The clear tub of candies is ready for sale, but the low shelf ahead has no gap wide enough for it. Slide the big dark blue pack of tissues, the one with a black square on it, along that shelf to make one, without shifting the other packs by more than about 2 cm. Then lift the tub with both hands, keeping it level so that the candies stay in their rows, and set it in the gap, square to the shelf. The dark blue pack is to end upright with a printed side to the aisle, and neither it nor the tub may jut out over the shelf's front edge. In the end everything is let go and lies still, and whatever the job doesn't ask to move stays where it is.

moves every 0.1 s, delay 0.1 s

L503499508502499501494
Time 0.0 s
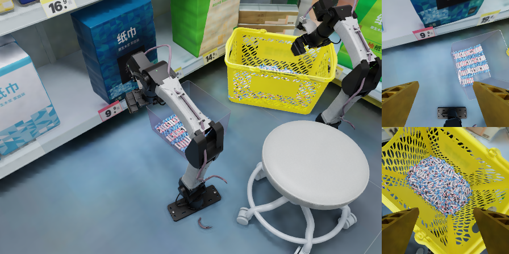C548 R618696533478589540588500547094 L462696450477587545588499547094

L506498516504499502494
L509497528507497504479
L512495534510495505482
L513495536511492505491
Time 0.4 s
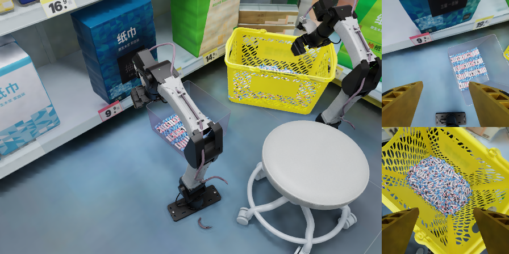C548 R618696533478589540588500547094 L465696460476583551590499545071

L512494534511490505481
L511493533511490505481
L510493534511489506491
L505496524507490504500
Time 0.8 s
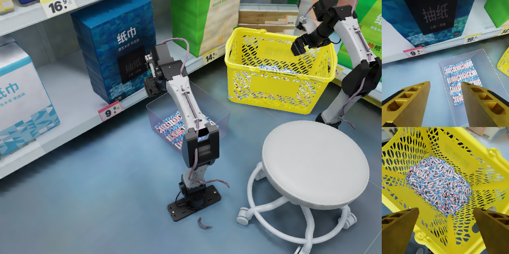C548 R618696533478589540588500547094 L471694473469574560588499547052

L504499525507490504484
L504498530508490505484
L509497537510491506492
L504500526507492505500
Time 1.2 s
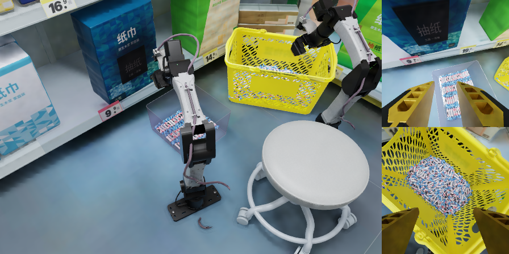C548 R618696533478589540588500547094 L475693485463566565586499551037

L504501525507492505487
L505498529508491506487
L509498537510492507494
L505501527506492506500
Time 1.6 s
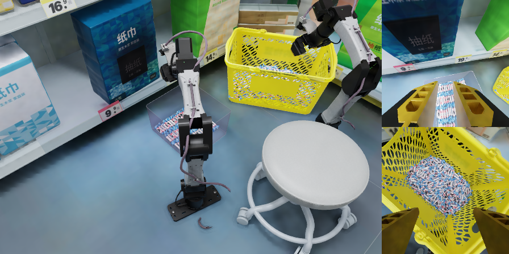C548 R618696533478589540588500547094 L478693496457558569584499554024

L504500526507492506489
L505496530509492507489
L509496537510492508495
L506499526507493506500
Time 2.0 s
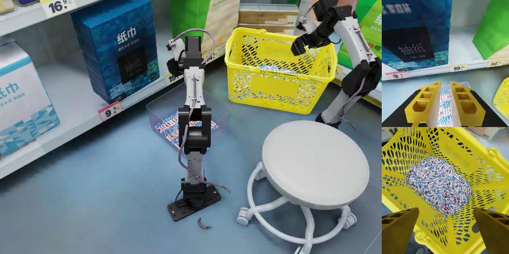C548 R618696533478589540588500547094 L482695507450550571582500557013

L505494524508493506494
L504486523510493506494
L505486524510494506500
L505488522508494505500
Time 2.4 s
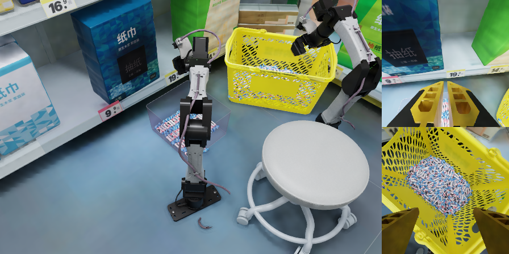C548 R618696533478589540588500547094 L484697515445543572580502560005

L503485518508495505500
L502482515508496504500
L502482512507496503496
L502483511506497503500
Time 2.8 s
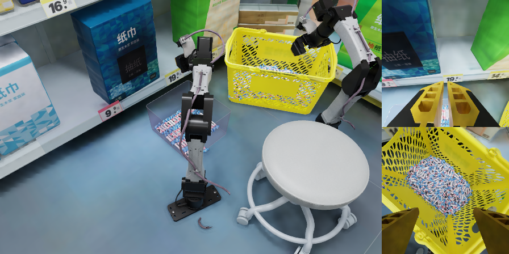C548 R618696533478589540588500547094 L485698520442539571578502563000

L503483512506497503500
L503484512506497503500
L503485512506498504500
L502485510506498503500
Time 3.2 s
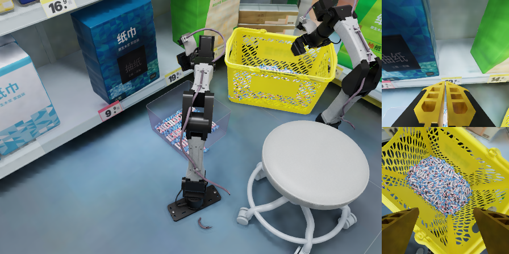C548 R618696533478589540588500547094 L486697523440535572577502564000

L501486506504498503500
L501486504504498502500
L501484504504499502500
L501484504504499502500
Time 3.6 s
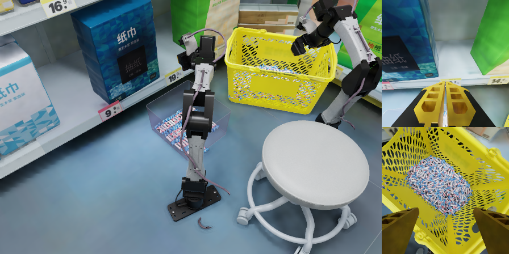C548 R618696533478589540588500547094 L486698524439535571577502564000

L501484504504499501500
L501484504504499501500
L501485504505499501500
L501486504504499501500
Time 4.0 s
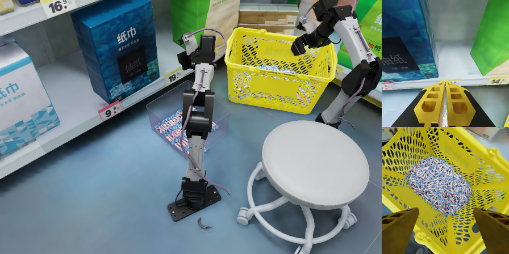C548 R618696533478589540588500547094 L486697524439534572577502564000

L501487503504499501500
L501488503503499501500
L501488503503499501500
L501488503503499501500
L501488503503499501500
L501488503503499501500
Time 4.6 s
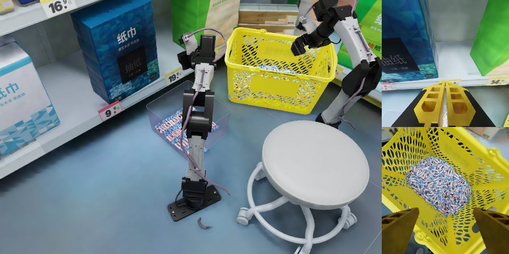C548 R618696533478589540588500547094 L486696524439533572577502564000

L501489502503499501500
L500493501
L500497501
L500497501
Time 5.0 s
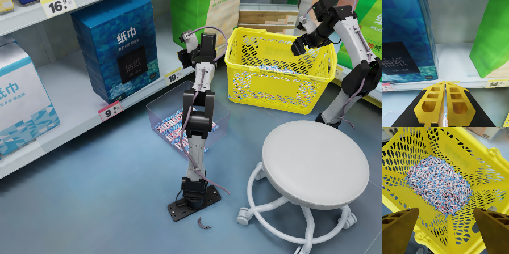C548 R618696533478589540588500547094 L487694525438532572576501565000

L500497501
L500497502
L500497502
L500497501
L500497501
L500497501
L500497501
L495498507502499502500
L489498514504498503500
L480502522504496505500
L473505527504495506500
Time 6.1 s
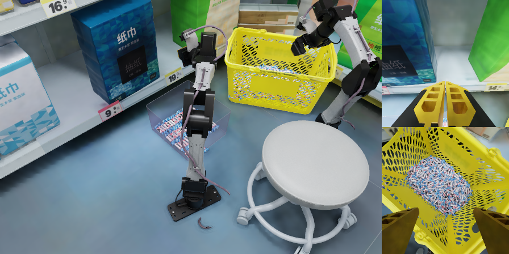C548 R618696533478589540588500547094 L486693529437526573576499565000

L467506527504494506500
L466505527504494507500
L467503528504494507500
L470502525503495507500
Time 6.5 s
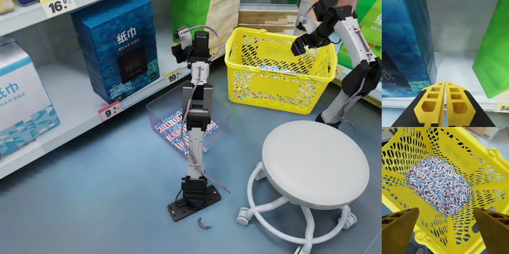C548 R618696533478589540588500547094 L476695540432517571572498570000

L469503526503496507500
L467503528503498507500
L473502522502499506500
L473504523501500506500
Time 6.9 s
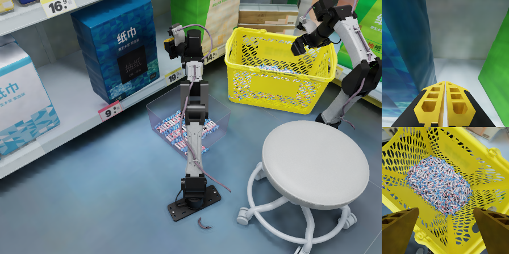C548 R618696533478589540588500547094 L467696548427508568568499573000

L474502528503501506500
L480501523502502505500
L478505512500503503500
L476503503500503502500
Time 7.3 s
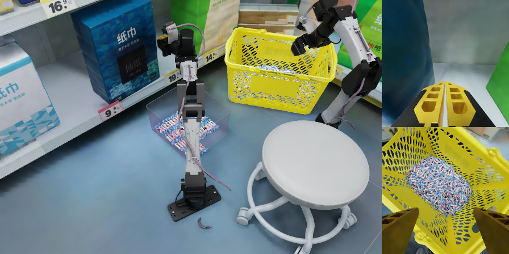C548 R618696533478589540588500547094 L460697554426503567567501574000

L471498497501503501500
L468501493499503501500
L465503489499504501500
L461503484499503500500
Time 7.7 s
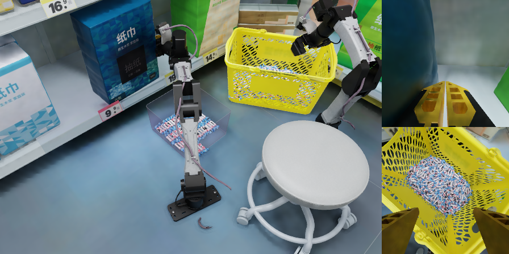C548 R618696533478589540588500547094 L453698554428501570570501572000

L453499476
L445494468
L441492463
L444491463501497499500
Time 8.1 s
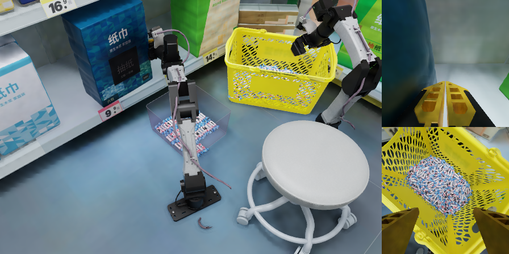C548 R618696533478589540588500547094 L441700549429503571571502570000

L458489469
L466489473
L473489476
L475488477
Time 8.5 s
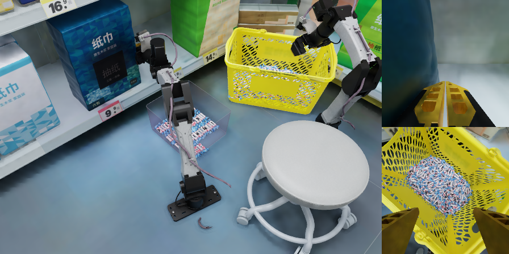C548 R618696533478589540588500547094 L434700545429504571571502571000

L473488476
L472488476502497500500
L472488475502497500500
L474488476502497500500
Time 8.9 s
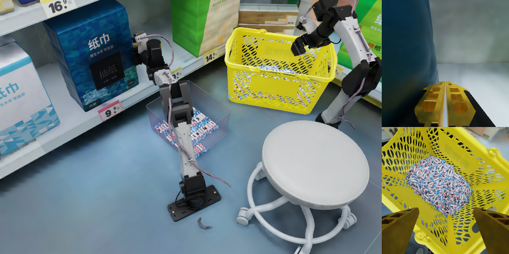C548 R618696533478589540588500547094 L431700543430504572572502570000

L476488476502496500500
L476488476503496500500
L476488476502496500500
L477488477502496500500
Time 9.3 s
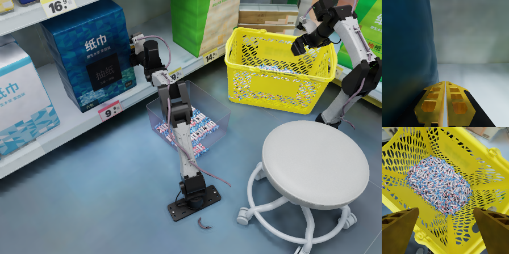C548 R618696533478589540588500547094 L429700541431504572572502569000

L478488478502496500500
L480489479502496500500
L482489480502496500500
L482489480502496499500
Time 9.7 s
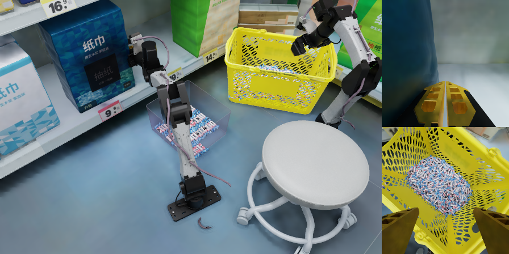C548 R618696533478589540588500547094 L428700541431503572572502569000

L482489480502496499500
L483489480502496500500
L483489480502496500500
L482489480502496500500
L482489480502496499500
L483489480502496499500
L483489480502496500500
L483489480502496500500
L483489480502496500500
L483489480502496499500
L483489480502496499500
L482489480502496500500
L483489480502496500500
L483489480502496500500
L483489480502496499500
L483489481502495499500
L482489480502495500500
L482489480502495500500
L482489481502495500500
L483489481502495499500
L482489480502495499500
R493500495501499501500 L490489479502495500500
R487500491502499501500 L497488478502495500500
R476498483504498502485 L506489468500495498500
R470493478507499504485 L514488461499495497500
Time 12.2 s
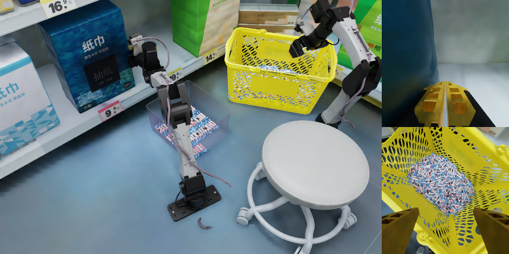C548 R613698530477589538587501550087 L429701538431505572572502569000

R469492475508500505493 L519485457499496496500
R470493475508501505488 L521486456499496495500
R470494476507502505489 L522490456498496494500
R470495477507503505495 L523494456497496494500
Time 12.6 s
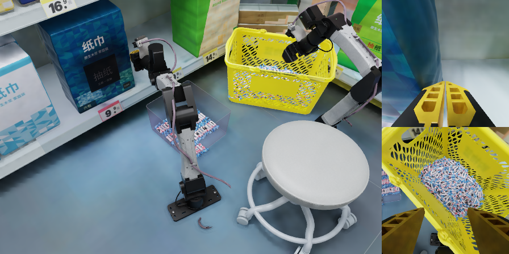C548 R601697521470586542582501557069 L437698527429510570571503571000

R482495486506505504500 L516496468499497495500
R483495487506506504489 L518500469498500493514
R478495485507505505489 L518508465496500491509
R471495480507503506495 L520511459495501490505
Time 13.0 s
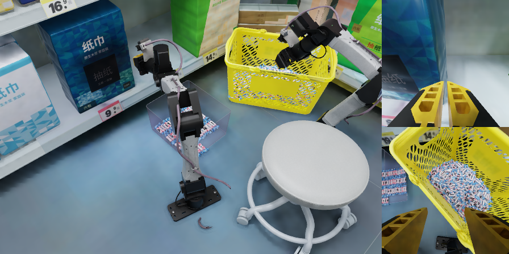C548 R591698514467583545581500559059 L442699517429519568569504572011

R482495487506504505500 L516502469499501492500
R482497488506505506492 L513504470498501491509
R478499486507504506492 L513512468496502489509
R472502481507502506500 L515518464494503487505
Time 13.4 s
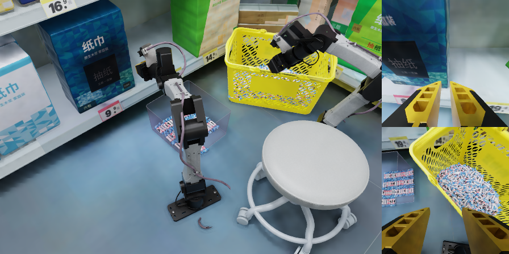C548 R582699507463579548579500561051 L446701507430529565569504572017

R482500489506504505500 L511511473497503490500
R481503490505504505495 L512509474498503490511
R476507488506503505495 L513515470495503488511
R470511482506502505500 L514520464493503487505
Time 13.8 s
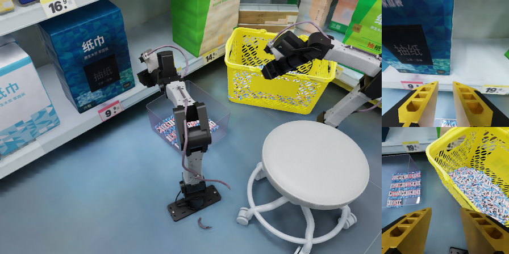C548 R574700500457575551578502563047 L451704498435541564571503570028

R480508489505503503500 L509512473497502489500
R481509490505503504500 L510513472498502489511
R477510489506503506500 L512518468495502488511
R472516483506501505500 L515523462493502487505
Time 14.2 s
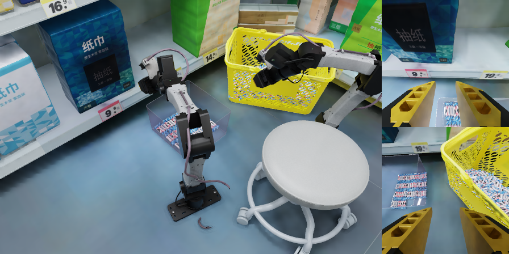C548 R564706493453570553576502565047 L455709488441553561572502569039

R481513489504502503500 L511515473497502490500
R482513490504502504500 L513517473498501491505
R478513488505502506500 L517524470496501490505
R473518483506501505500 L521530464494501489500
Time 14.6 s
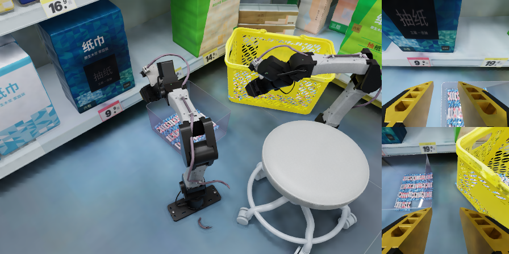C548 R557710488449567554575504566047 L458712480444559559573501569043

R482515489505502502500 L517521474497501491500
R484513492504502503500 L517520478499501493500
R484509492504502505500 L517522480499500494500
R483510490504501504500 L519525479498500494500
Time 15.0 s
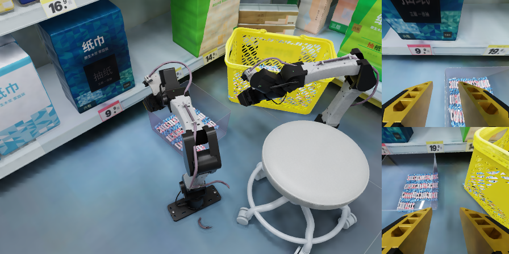C548 R550716483446564555574504567047 L462717473448563557573499568043

R486511491504501502500 L517522481498500494500
R488508494504501503500 L513519482498499495500
R491505496504501503500 L510517484498499496500
R493504497503502502500 L509515486499499497500
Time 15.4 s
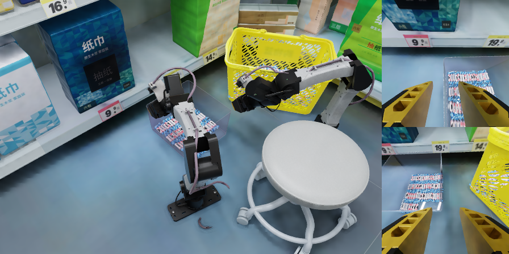C548 R545720480444562556573504568047 L467720470450566557574498567043

R494503497503502502500 L508515487498499497500
R493502497503501502500 L507515487498498497500
R493502497503501503500 L506515487498498497500
R494503497503501502500 L506515486498498497500
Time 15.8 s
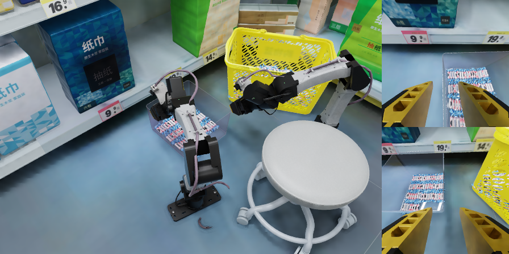C548 R543721478443560556573504569047 L469722468451567557574497567043

R496503497 L505513487499498498500
R497501499 L504511489
R498499500 L503511491
R498498501502502502500 L502510492
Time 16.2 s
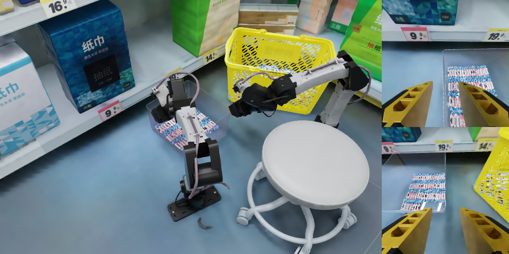C548 R543723478444560556572503569047 L470723467451567556574497567043

R498498501 L502510492499498498500
R499498500 L502509492
R499498500 L502509492
R499498500 L502509492
R499498500 L502510492
R499498501 L502509492
L501507494
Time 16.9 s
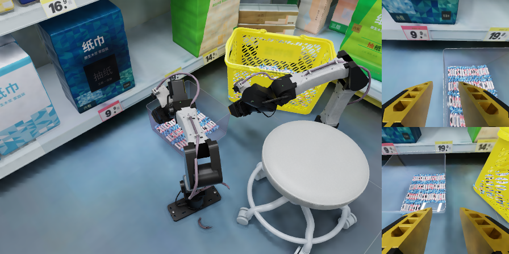C548 R542722478443559557573503569047 L470724466451567556573497568043

L501507495
L501507495
L501507495
L501507495
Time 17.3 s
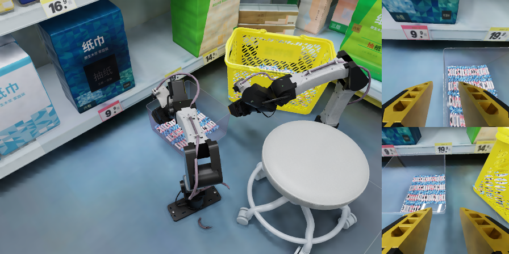C548 R542722478443558558573503568047 L470724466451567556573497568043

L501507495
L501504496
L500502498
hold
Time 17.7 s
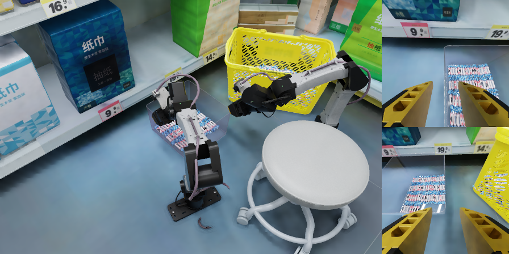C548 R542722478444558558573503568047 L470725465451568555573496568043

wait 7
R497502502 L501504499
R495505504 L502508498
R490511512500498499500 L504516496500499500500
R486516519 L505521496501498500500
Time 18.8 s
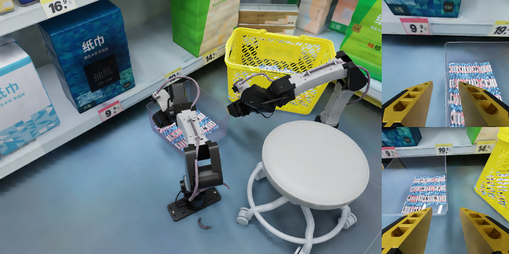C548 R540723478442557558573506568047 L471729464452569554573497569043

R484520523500497497500 L505522496
R485521521500496495500 L503519497
R490516514500495495500 L502511499
R491513511499496496500 L502507500
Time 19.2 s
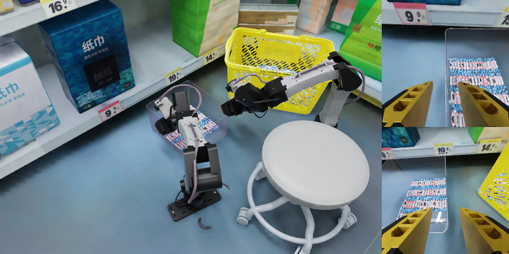C548 R535729485442557558573505568047 L472737462451570553572497570043

R491512510499496497500 L501504501
R493511509499497498500 L501503501
R494510508499497498500
R495508508499498498500 L500498503
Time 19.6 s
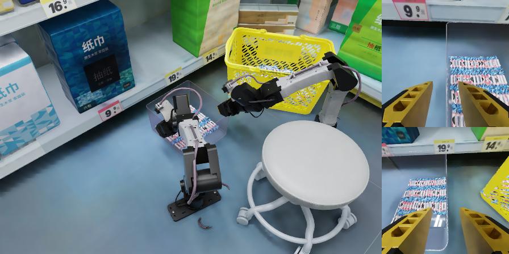C548 R532731487441557557572505569047 L473739461451570553571497570043

R495508508499498498500 L500497503
R495507507 L500497503
R495506507 L500497503
R495507508 L500497503
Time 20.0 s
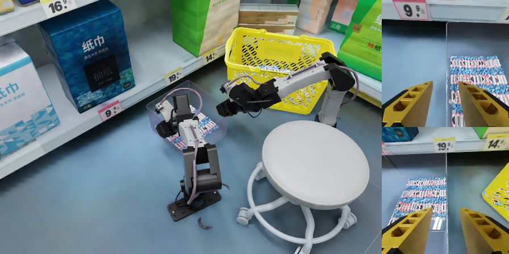C548 R531734488442558557572504569047 L473739461451569553571497570043

R495506507 L500497503
R497505505 L500497503
R498503504 L500497503
R499501503499498499460 L500498502501499501460
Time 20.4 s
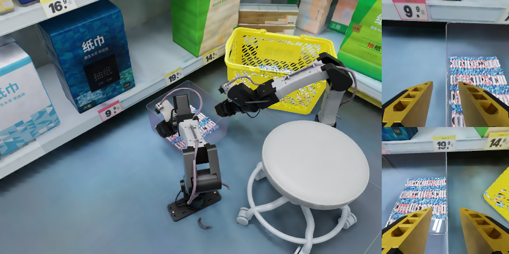C548 R530735489442558557572504569047 L473738462451569553571497570043

R499501503499498499460 L500499501500499501460
R499501503499498498478 L500499501500499500481
R498501500499497499500
R498501500499497499500
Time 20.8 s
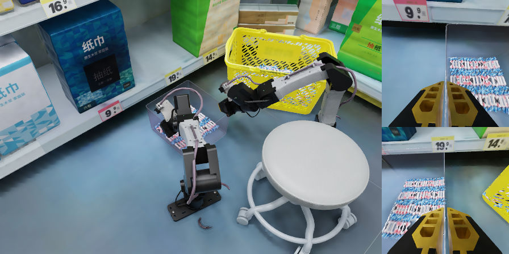C548 R530735491442558558573504569003 L473738461450569553570496571003

R498501500499497499500
R498501500499497499498
R498501499499497499498
R498501500499497499498
R498501500499497499498
R498501500499497498498
R498501499499497498498
R498501500499497499498
R498501500499497499498
R498501500499497499498
R498496500 L500494501
R499491500500498499498 L500489502501500501498
R500477501500498500498 L501477502
R501464502501499501498 L502464503502500502498
R502451506503500503498 L502451507504501503498
R502439510506501505498 L501441512506501505498
R503425517508502505498 L502428519509501505498
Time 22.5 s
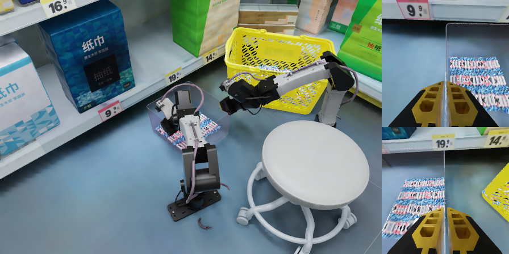C548 R532731489443562554573506569003 L474733460451573548570500571003

R502431518510501506498 L501437520511501505498
R502426521510501506498 L501433522512501505498
R504423521509501505498 L503430522511501505498
R505414523508501506497 L504421525511501504498
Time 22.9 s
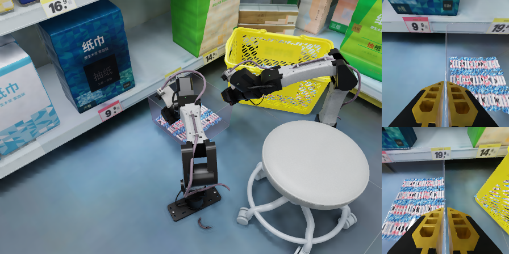C548 R533718493445562556574504567004 L475720464451573548571501571003

R503426519509500507497 L502434521511501505498
R504429517508499507497 L503438519511501505498
R505432515506499506497 L504440517509501504498
R504436513506499507497 L504445516509501504498
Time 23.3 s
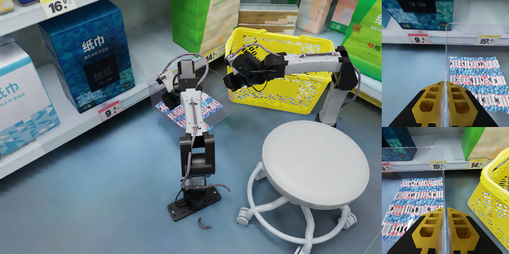C548 R535705498446560558575503566004 L477706470451571550571500570003

R502442511507499507497 L501450513510501504498
R500455506506498507497 L500463507509500504498
R499463504505498506497 L500472504508500503498
R499468502504498506497 L499476503507500503498
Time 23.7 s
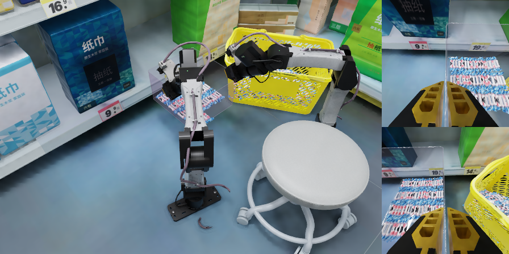C548 R535698501445558560575503566004 L477700473450570552572499570003

R499468502504498506497 L499476503507500503498
R499468502504498506497 L499476503507500503498
R499468502504498506497 L499476503507500503498
R499468502504498506497 L499476503507500503498
R499469502504498506497 L499478502507500503498
R499470502504498505497 L499480502507500503498
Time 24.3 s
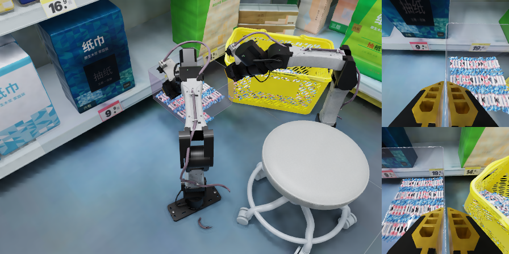C548 R535697501445558560575503566004 L477699473450569552572499570003

R499473501504499505497 L499481502506500503498
R499474500503499505497 L499483502506501503498
R499475500503499506497 L499482502506501503498
R499475500503499506497 L499483502506501503498
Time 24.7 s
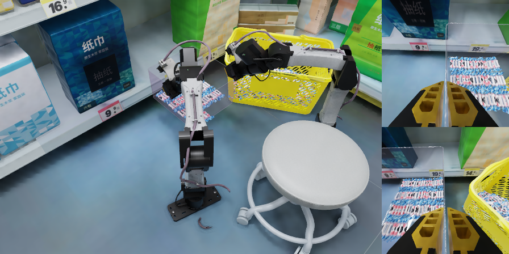C548 R535696501445558561575502566004 L477698473450569553571498570003

R499475500503499505497 L499483501506501503498
R499475500503499505497 L499483501505501503498
R497475505503499505497 L497483506505501503498
R495476510503499506497 L495483511505501503498
R489477523502499505497 L490485525505501503498
R484479534502499505497 L484487536505501503498
R485480527502498505497 L486487529504500503498
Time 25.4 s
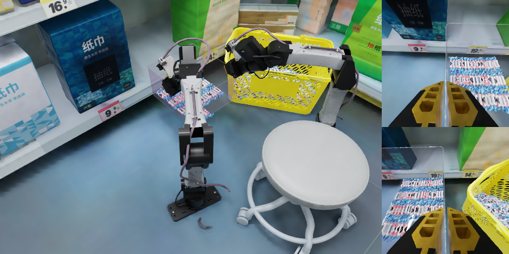C548 R533695507446557561575501566004 L476698479451569554572497570003

R484480527501498506497 L485487529504500503498
R483478530501498506497 L483485531504500503498
R481477532502498506497 L481484534504500504498
R481479535502499506497 L481486537504501504498
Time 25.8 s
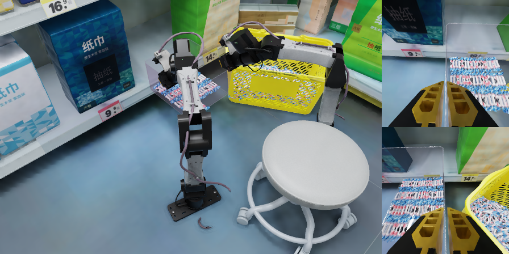C548 R529697518446559561575501566004 L471700490451570553571497570003

R480479535502499507497 L480486538505501504498
R481478530502499507497 L481485533505501504498
R481478530502499507497 L481485533505501504498
R480478531502499507497 L479485534505501505498
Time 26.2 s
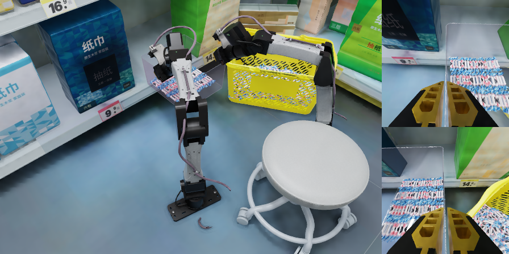C548 R524699529447560560575500566004 L466702501452570552571497570003

R484477526502499508497 L483484529505501505498
R484479526501499507497 L483486531504502504498
R482479529501500507497 L481486533504502504498
R483477523502499508497 L482484527505502505498
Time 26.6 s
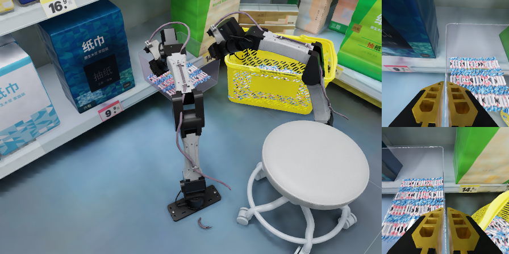C548 R518700540448560560576500565004 L460704512453570553572496569003

R484481521502499508497 L483487525504501504498
R485481520502500508497 L484487525504502504498
R486480519502500507497 L485487523504502504498
R488485513501499506497 L488493516503501503498
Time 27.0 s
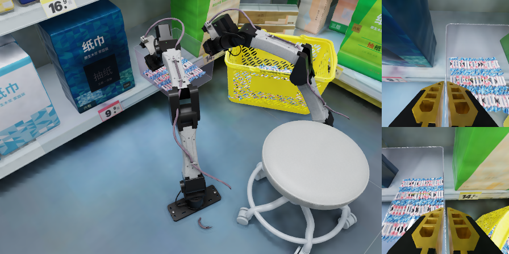C548 R514702548448559561576500565004 L455706520452570554572496569003

R490489508500499506497 L490495511502501503498
R493489504500499506497 L492495507502501502498
R493493503499499506497 L493499506
R493495503499499505497 L493501506
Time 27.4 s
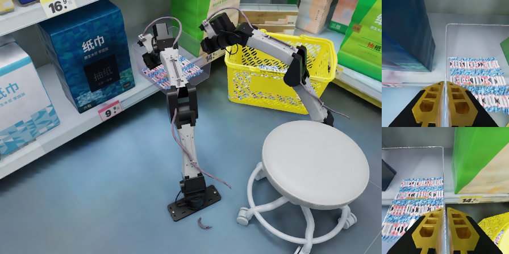C548 R512702550447559561576500565004 L454706522452569554572496569003

R492498504499499505497 L492504507
R492499504499499505497 L492505507
R492501504498499504497 L493508506
R493504503498499503497 L493510506499501500498
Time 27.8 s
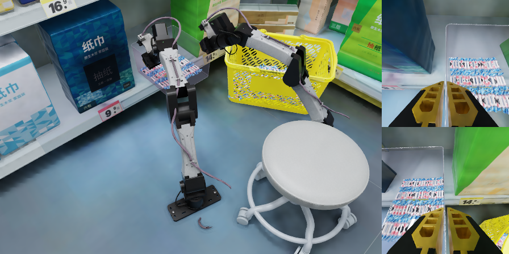C548 R511702551446558562576501565004 L452706524451567556573496569003

R492505504498499503497 L493512506
R494505503498499503497 L494512505
R494505502497499503497 L494512504
R494505501497499502497 L495512504
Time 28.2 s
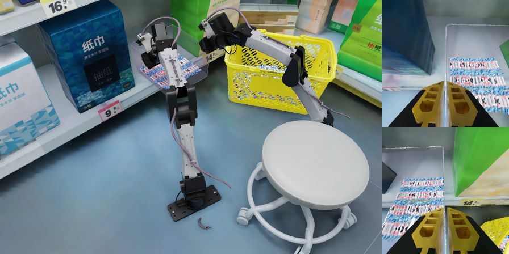C548 R510702552446557562576501565004 L452706525451567556573496568003

R495505501497499502497 L495512504
R495505501497499502497 L495512503
R495505501497499502497 L496512503
R496505501497499502497 L496512503
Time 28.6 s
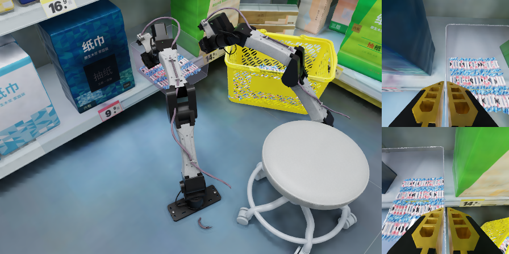C548 R510702552446557562576501565004 L452706525451567556573496569003

R496505501497499502497 L496512503
R496504501497499502497 L496506503498501499540
R496503500497499502497 L496501503498501499540
R496504501 L500495498498501500526
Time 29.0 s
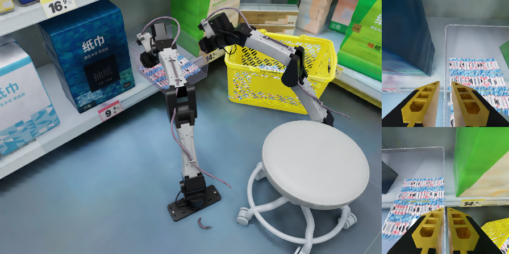C548 R510702552445557561575503566004 L451706526451567556573496569041

R497504502 L503488492499501501500
R497504502 L509478486500501503500
R498504502 L514468479501501505500
R498504502 L512466481503501505500
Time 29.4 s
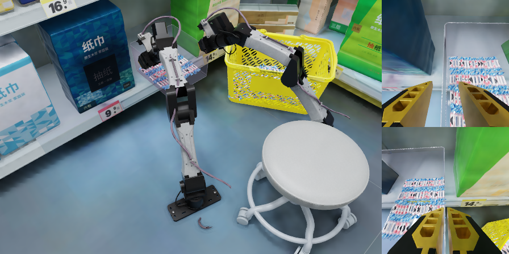C548 R509702552445557561575503566003 L453705525450568554573499568044

R498504502 L518464475504501506505
R498504502 L524472470503500506505
R498504502 L524482474501500505500
R498504502 L528489475502500504509
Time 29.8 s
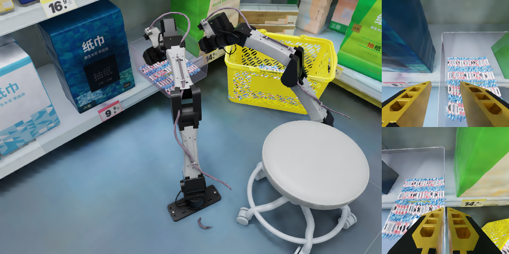C548 R509702552445557561575503566003 L462695519447562559575500567049

R498504502 L529495475503498504509
R498504502 L533499472503498503505
R498504501 L535498472505497503510
R499504501 L533497472505497503509
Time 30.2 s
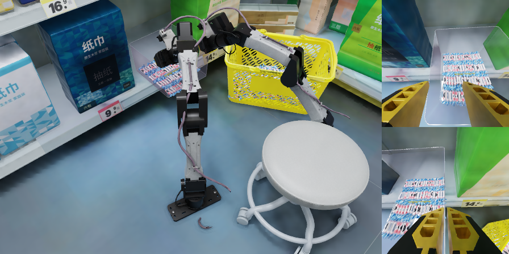C548 R509702552444557560575504566003 L475694515446557562576502565063

R499504501 L532497471505496503500
R499504501 L531502474505496504511
R500504501 L531507476506496504511
R500504501 L528510478506496504505
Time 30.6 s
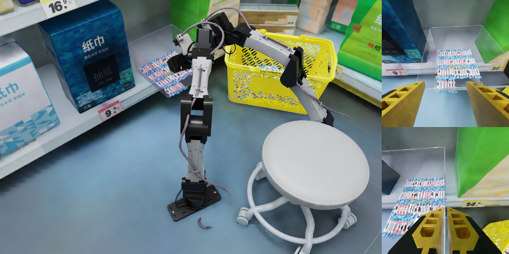C548 R509702552444557560575505566003 L491695509444550566577502564077

R500504500 L519521486505495504508
R500504500 L510529494506495504508
R500504501 L505537499504495505505
R500504501 L504542501502496505508
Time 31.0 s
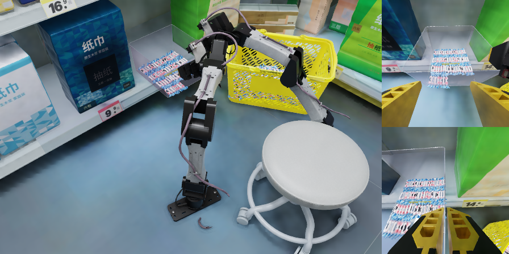C548 R509702552444557560575505566003 L497702510441542569575499566085

R500504501 L503540503501497505508
R500504501 L501542504499498505500
R500504501 L499540502497498505500
R500504500 L495533503495499505500
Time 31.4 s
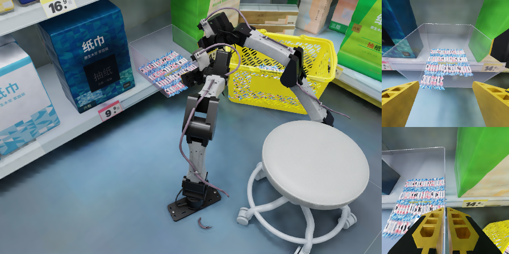C548 R509702552444557560575505566003 L499710514438535570574496567092

R500504500 L492525504495499504500
R500504501 L490522504495500504500
R500504501 L490521503495500503500
R500504501 L489520501494500503500
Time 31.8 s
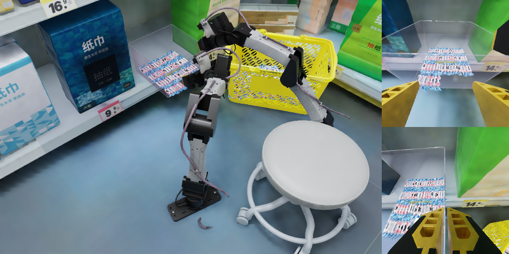C548 R509702552444557560575505566003 L500713517438533571574496567093

R500504501 L487519501494500503500
R500504501 L486518502494500502500
R500504501 L486517503494500502500
R500504500 L488517503494501501500
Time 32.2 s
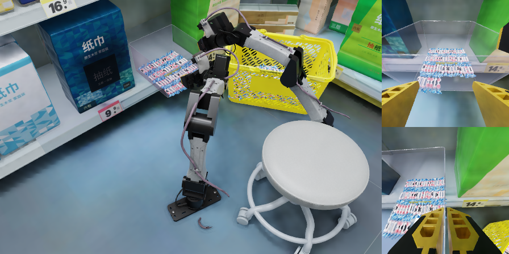C548 R509702552444557560575505566003 L497715518436533570573498568093

R500504500 L491513503496501500500
R500504500 L494510502497502500500
R500504500 L495509501497502500500
R500504500 L495510500496502500500
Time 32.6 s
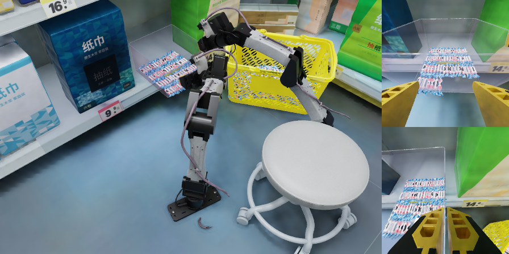C548 R509702552444557560575505566003 L497715518436533569573499568093

R500504500 L495510500496501500500
R500504500 L495510500496501500500
R499504500 L495510500496501500500
R499504499 L495510499496501500500
R499504499 L495509499496501500500
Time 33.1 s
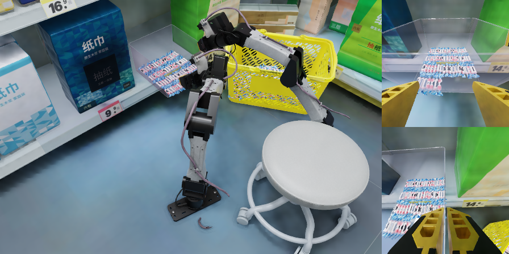C548 R509702552444557560575505566003 L496716518436533569573499568093

R500504500 L496508499497501500500
R500504500 L496508499497501500500
R500504500 L496508499497501500500
R500504500 L496508499497501500500
R500504500 L496508499497501500500
R500504499 L496508499497501500500
R499504499 L496507498
R500504499 L496507498
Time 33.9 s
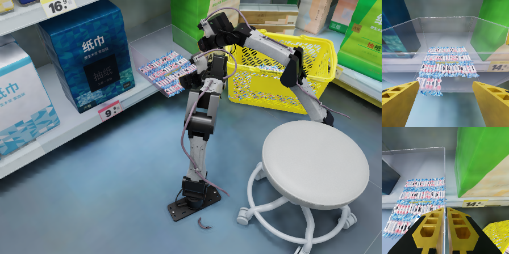C548 R509702552444557560575505566003 L496716519437534570574499567093

R500504500 L496506498
R500504500 L496506497
R500504500 L496506497
R500504500 L496506497
R500504500 L496506498
R500504500 L496506497
R500504500 L497504498
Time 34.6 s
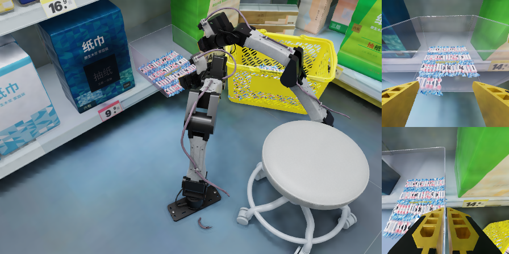C548 R509702552444557560575505566003 L496717519438535570575500567093

R500504500 L497504498
R500504499 L497503498
R500504499 L497503498
R500504500500500499538 L497503498
R500504500500500499538 L497503498
R500505499500500499522 L498502498
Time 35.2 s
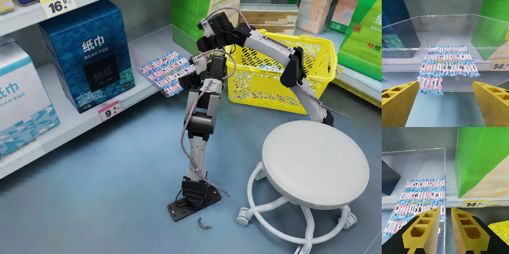C548 R508702552443556560575506566039 L495718519437535569574500567093

R501505499
R502506500
R503505499
R507499494
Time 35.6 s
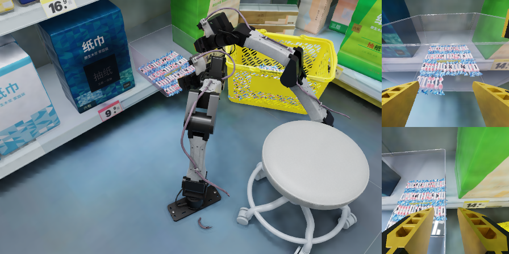C548 R508702552443556560575506566040 L495718518437536569574501567093

R511494489501500499500
R520483482502500500500 L499498501
R527470474503500501500 L497497504
R525467474503500501500 L497495504
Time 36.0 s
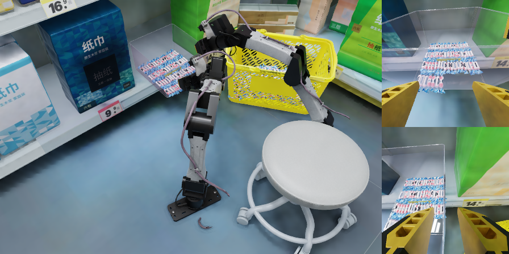C548 R512702550444556561576505565040 L495719518438537569575503566093

R526465471503500502500 L493495508
R530468469503500502500 L493495513
R532469471503500502500 L493495515
R536465470503501503500 L490494520
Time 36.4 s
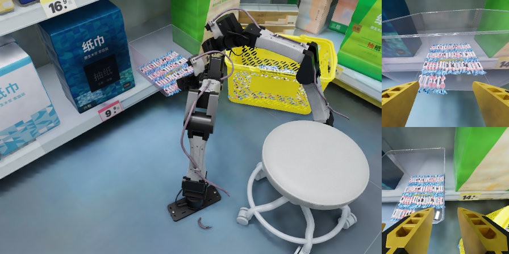C548 R519697542444556561575504566040 L493721519437537568574504567093

R537464469502501504500 L486490524503500499500
R537465470502501504500 L485488526504500499500
R534468473502501504500 L482487530504501499500
R531473477502502503500 L480487533504501499500
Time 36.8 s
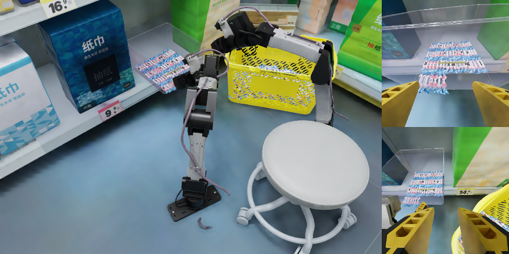C548 R527690535442554561574504567040 L488721524436538567573505568093

R523481484 L478487536505502499500
R516487489 L478488537505502499500
R512490492 L481488534504502499500
R511491493 L484488531504502499500
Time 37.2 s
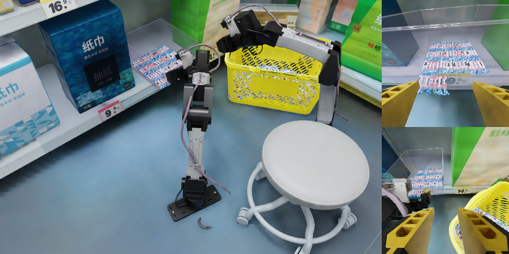C548 R531688533442554562575504566040 L479721533435538566573504569093

R511489493 L488489526503503499500
R511489493 L490489523503503499500
R510489493 L491489521503502500500
R510489493 L492490521503502500500
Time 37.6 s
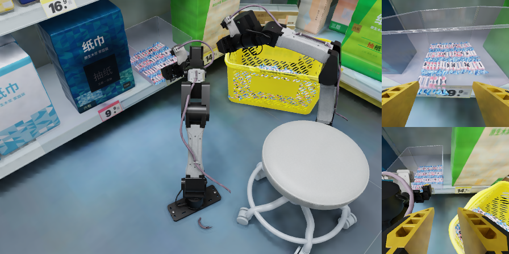C548 R531688532443554562575503566040 L475721538436537567573503568093

R509489494 L492491521503502499500
R508490494 L492491519503502499500
R508491495 L494491516503502499500
R507491495 L495491515503502499500
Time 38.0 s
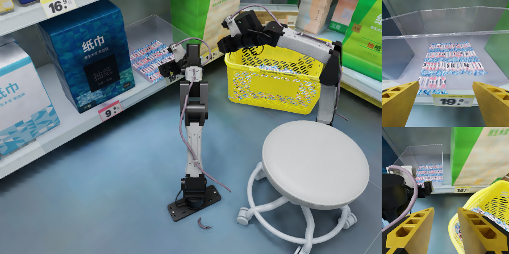C548 R531687532443554562575504566040 L472721542436538567573503568093

R507491495 L495491514503502499500
R507491495 L494491515503502500500
R507491495 L495492514503502500500
R507491495 L495492513503502500500
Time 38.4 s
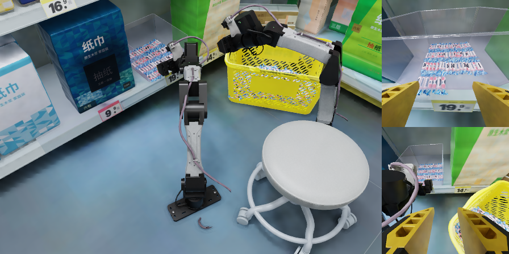C548 R532687532443553562575504566040 L470721544436537567573503568093

R506492496 L496491513503502499500
R504495498 L497492512503502499500
R502499499 L498492510503501499500
R500503500 L499492509503501499500
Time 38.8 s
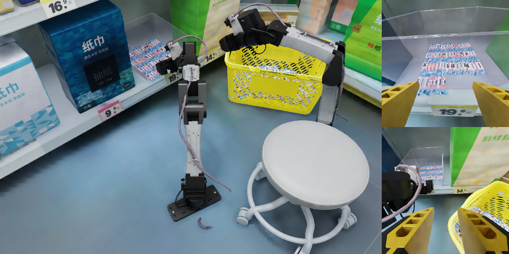C548 R533684531442552563575505566040 L469721545436538567573503568093

R500503500 L500492508503501499500
R500503500 L500492508503501499500
R500502500 L500492508503501499500
R500502500 L500492508503501499500
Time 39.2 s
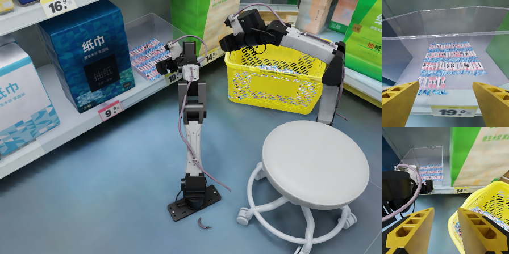C548 R533685531442552563575505566040 L469721546436538567573503568093

R500502499 L500492508504501499500
L500492508504501499500
R500502500 L500492508504501499500
L500492508504501499500
L500492508504501499500
L500492508504501499500
L500492508504501499500
L500492507503501499500
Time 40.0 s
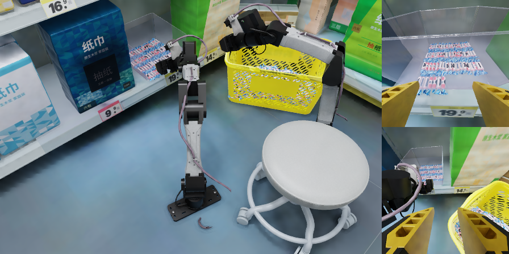C548 R533685531442552563575505566040 L469721546436538567573503568093

L500493505503501499500
L501494503
L501495502
L501496502
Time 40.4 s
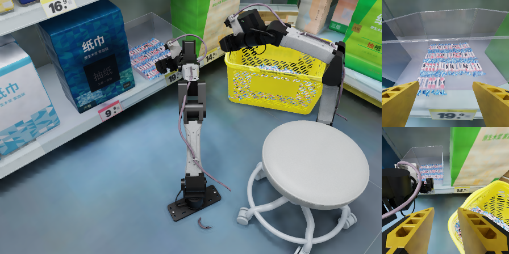C548 R533685531442552563575504566040 L469720547437537568574502568093

L501495502
L501496502
L501496501
L501496501
L501496501
L501496501
L505494496
L510493491
L519490480
L527487469
L528481467
L529475468503500501500
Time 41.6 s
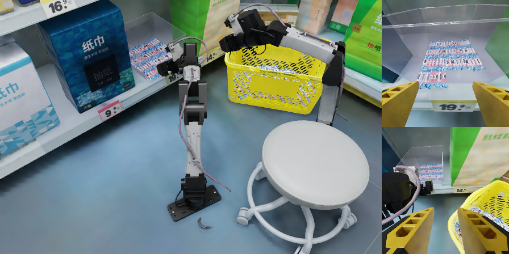C548 R533685531442552563575504566040 L473720542438538568575503566093

L523479470503498501500
L518485471
L515490475
L513491477
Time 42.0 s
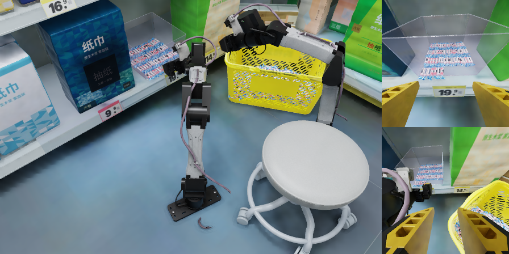C548 R533685531442552563575504566040 L479715537438536570575501566093

L511492479
L510492480
L509493480
L510494480
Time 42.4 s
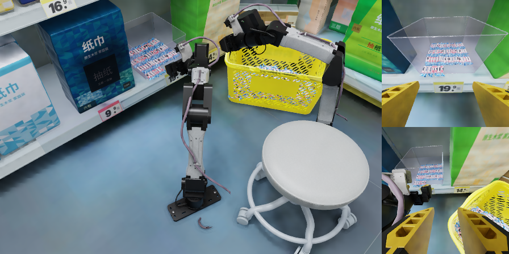C548 R533685531442552563575504566040 L482714534438536570575501567093

L510494480
L510494480
L507495482
L505496485
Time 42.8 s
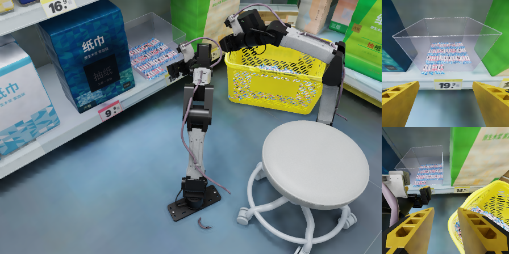C548 R533685531442552563575504566040 L484713532438535570575500567093

L504497486
L504498486
L504498487
L504498487
L504498487
L504498487
L504498487
L504498487
L504498487
L504496490
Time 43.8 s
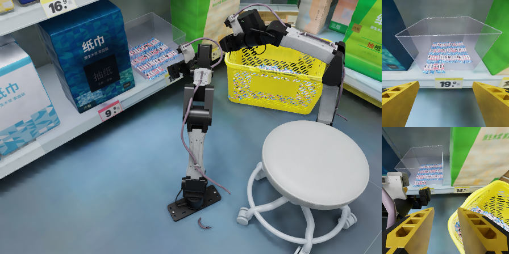C548 R533685531442552563575504566040 L484713531437536569574501567093

L502496493
L500499496
L500502497
L500502498
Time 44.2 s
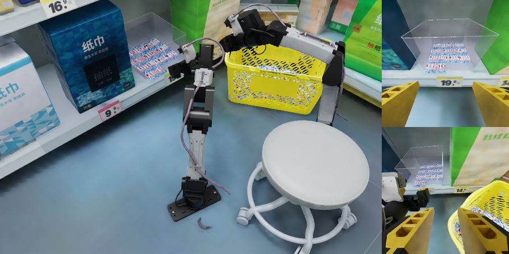C548 R533685531442552563575504566040 L485712529436535569574501568093

L500502499
L500502499
L500502499
L500502499
L500502499
L500502499
L501502499
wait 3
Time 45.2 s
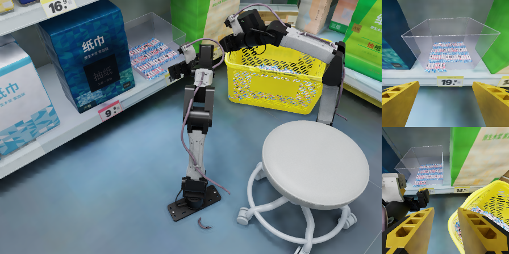C548 R533685531442552563575504566040 L485712529436535568573501568093

hold
hold
hold
hold
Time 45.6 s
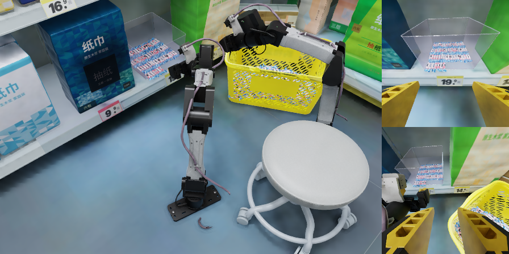C548 R533685531442552563575504566040 L485712529436536568573501568093

hold
hold
hold
hold
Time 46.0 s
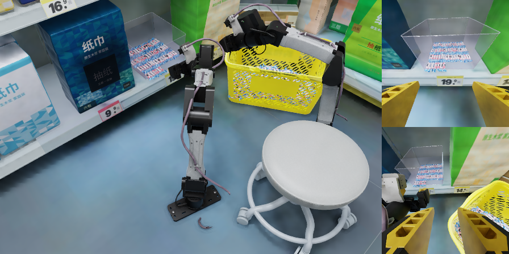C548 R533685531442552563575504566040 L485712529436536568573501568093

hold
hold
hold
hold
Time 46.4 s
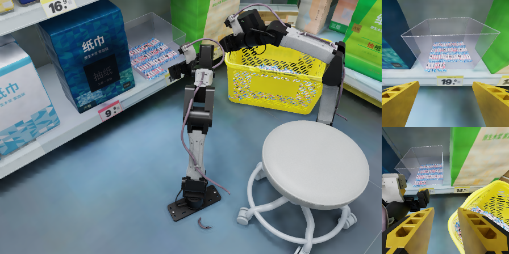C548 R533685531442552563575504566040 L485712529436536568573501568093

done
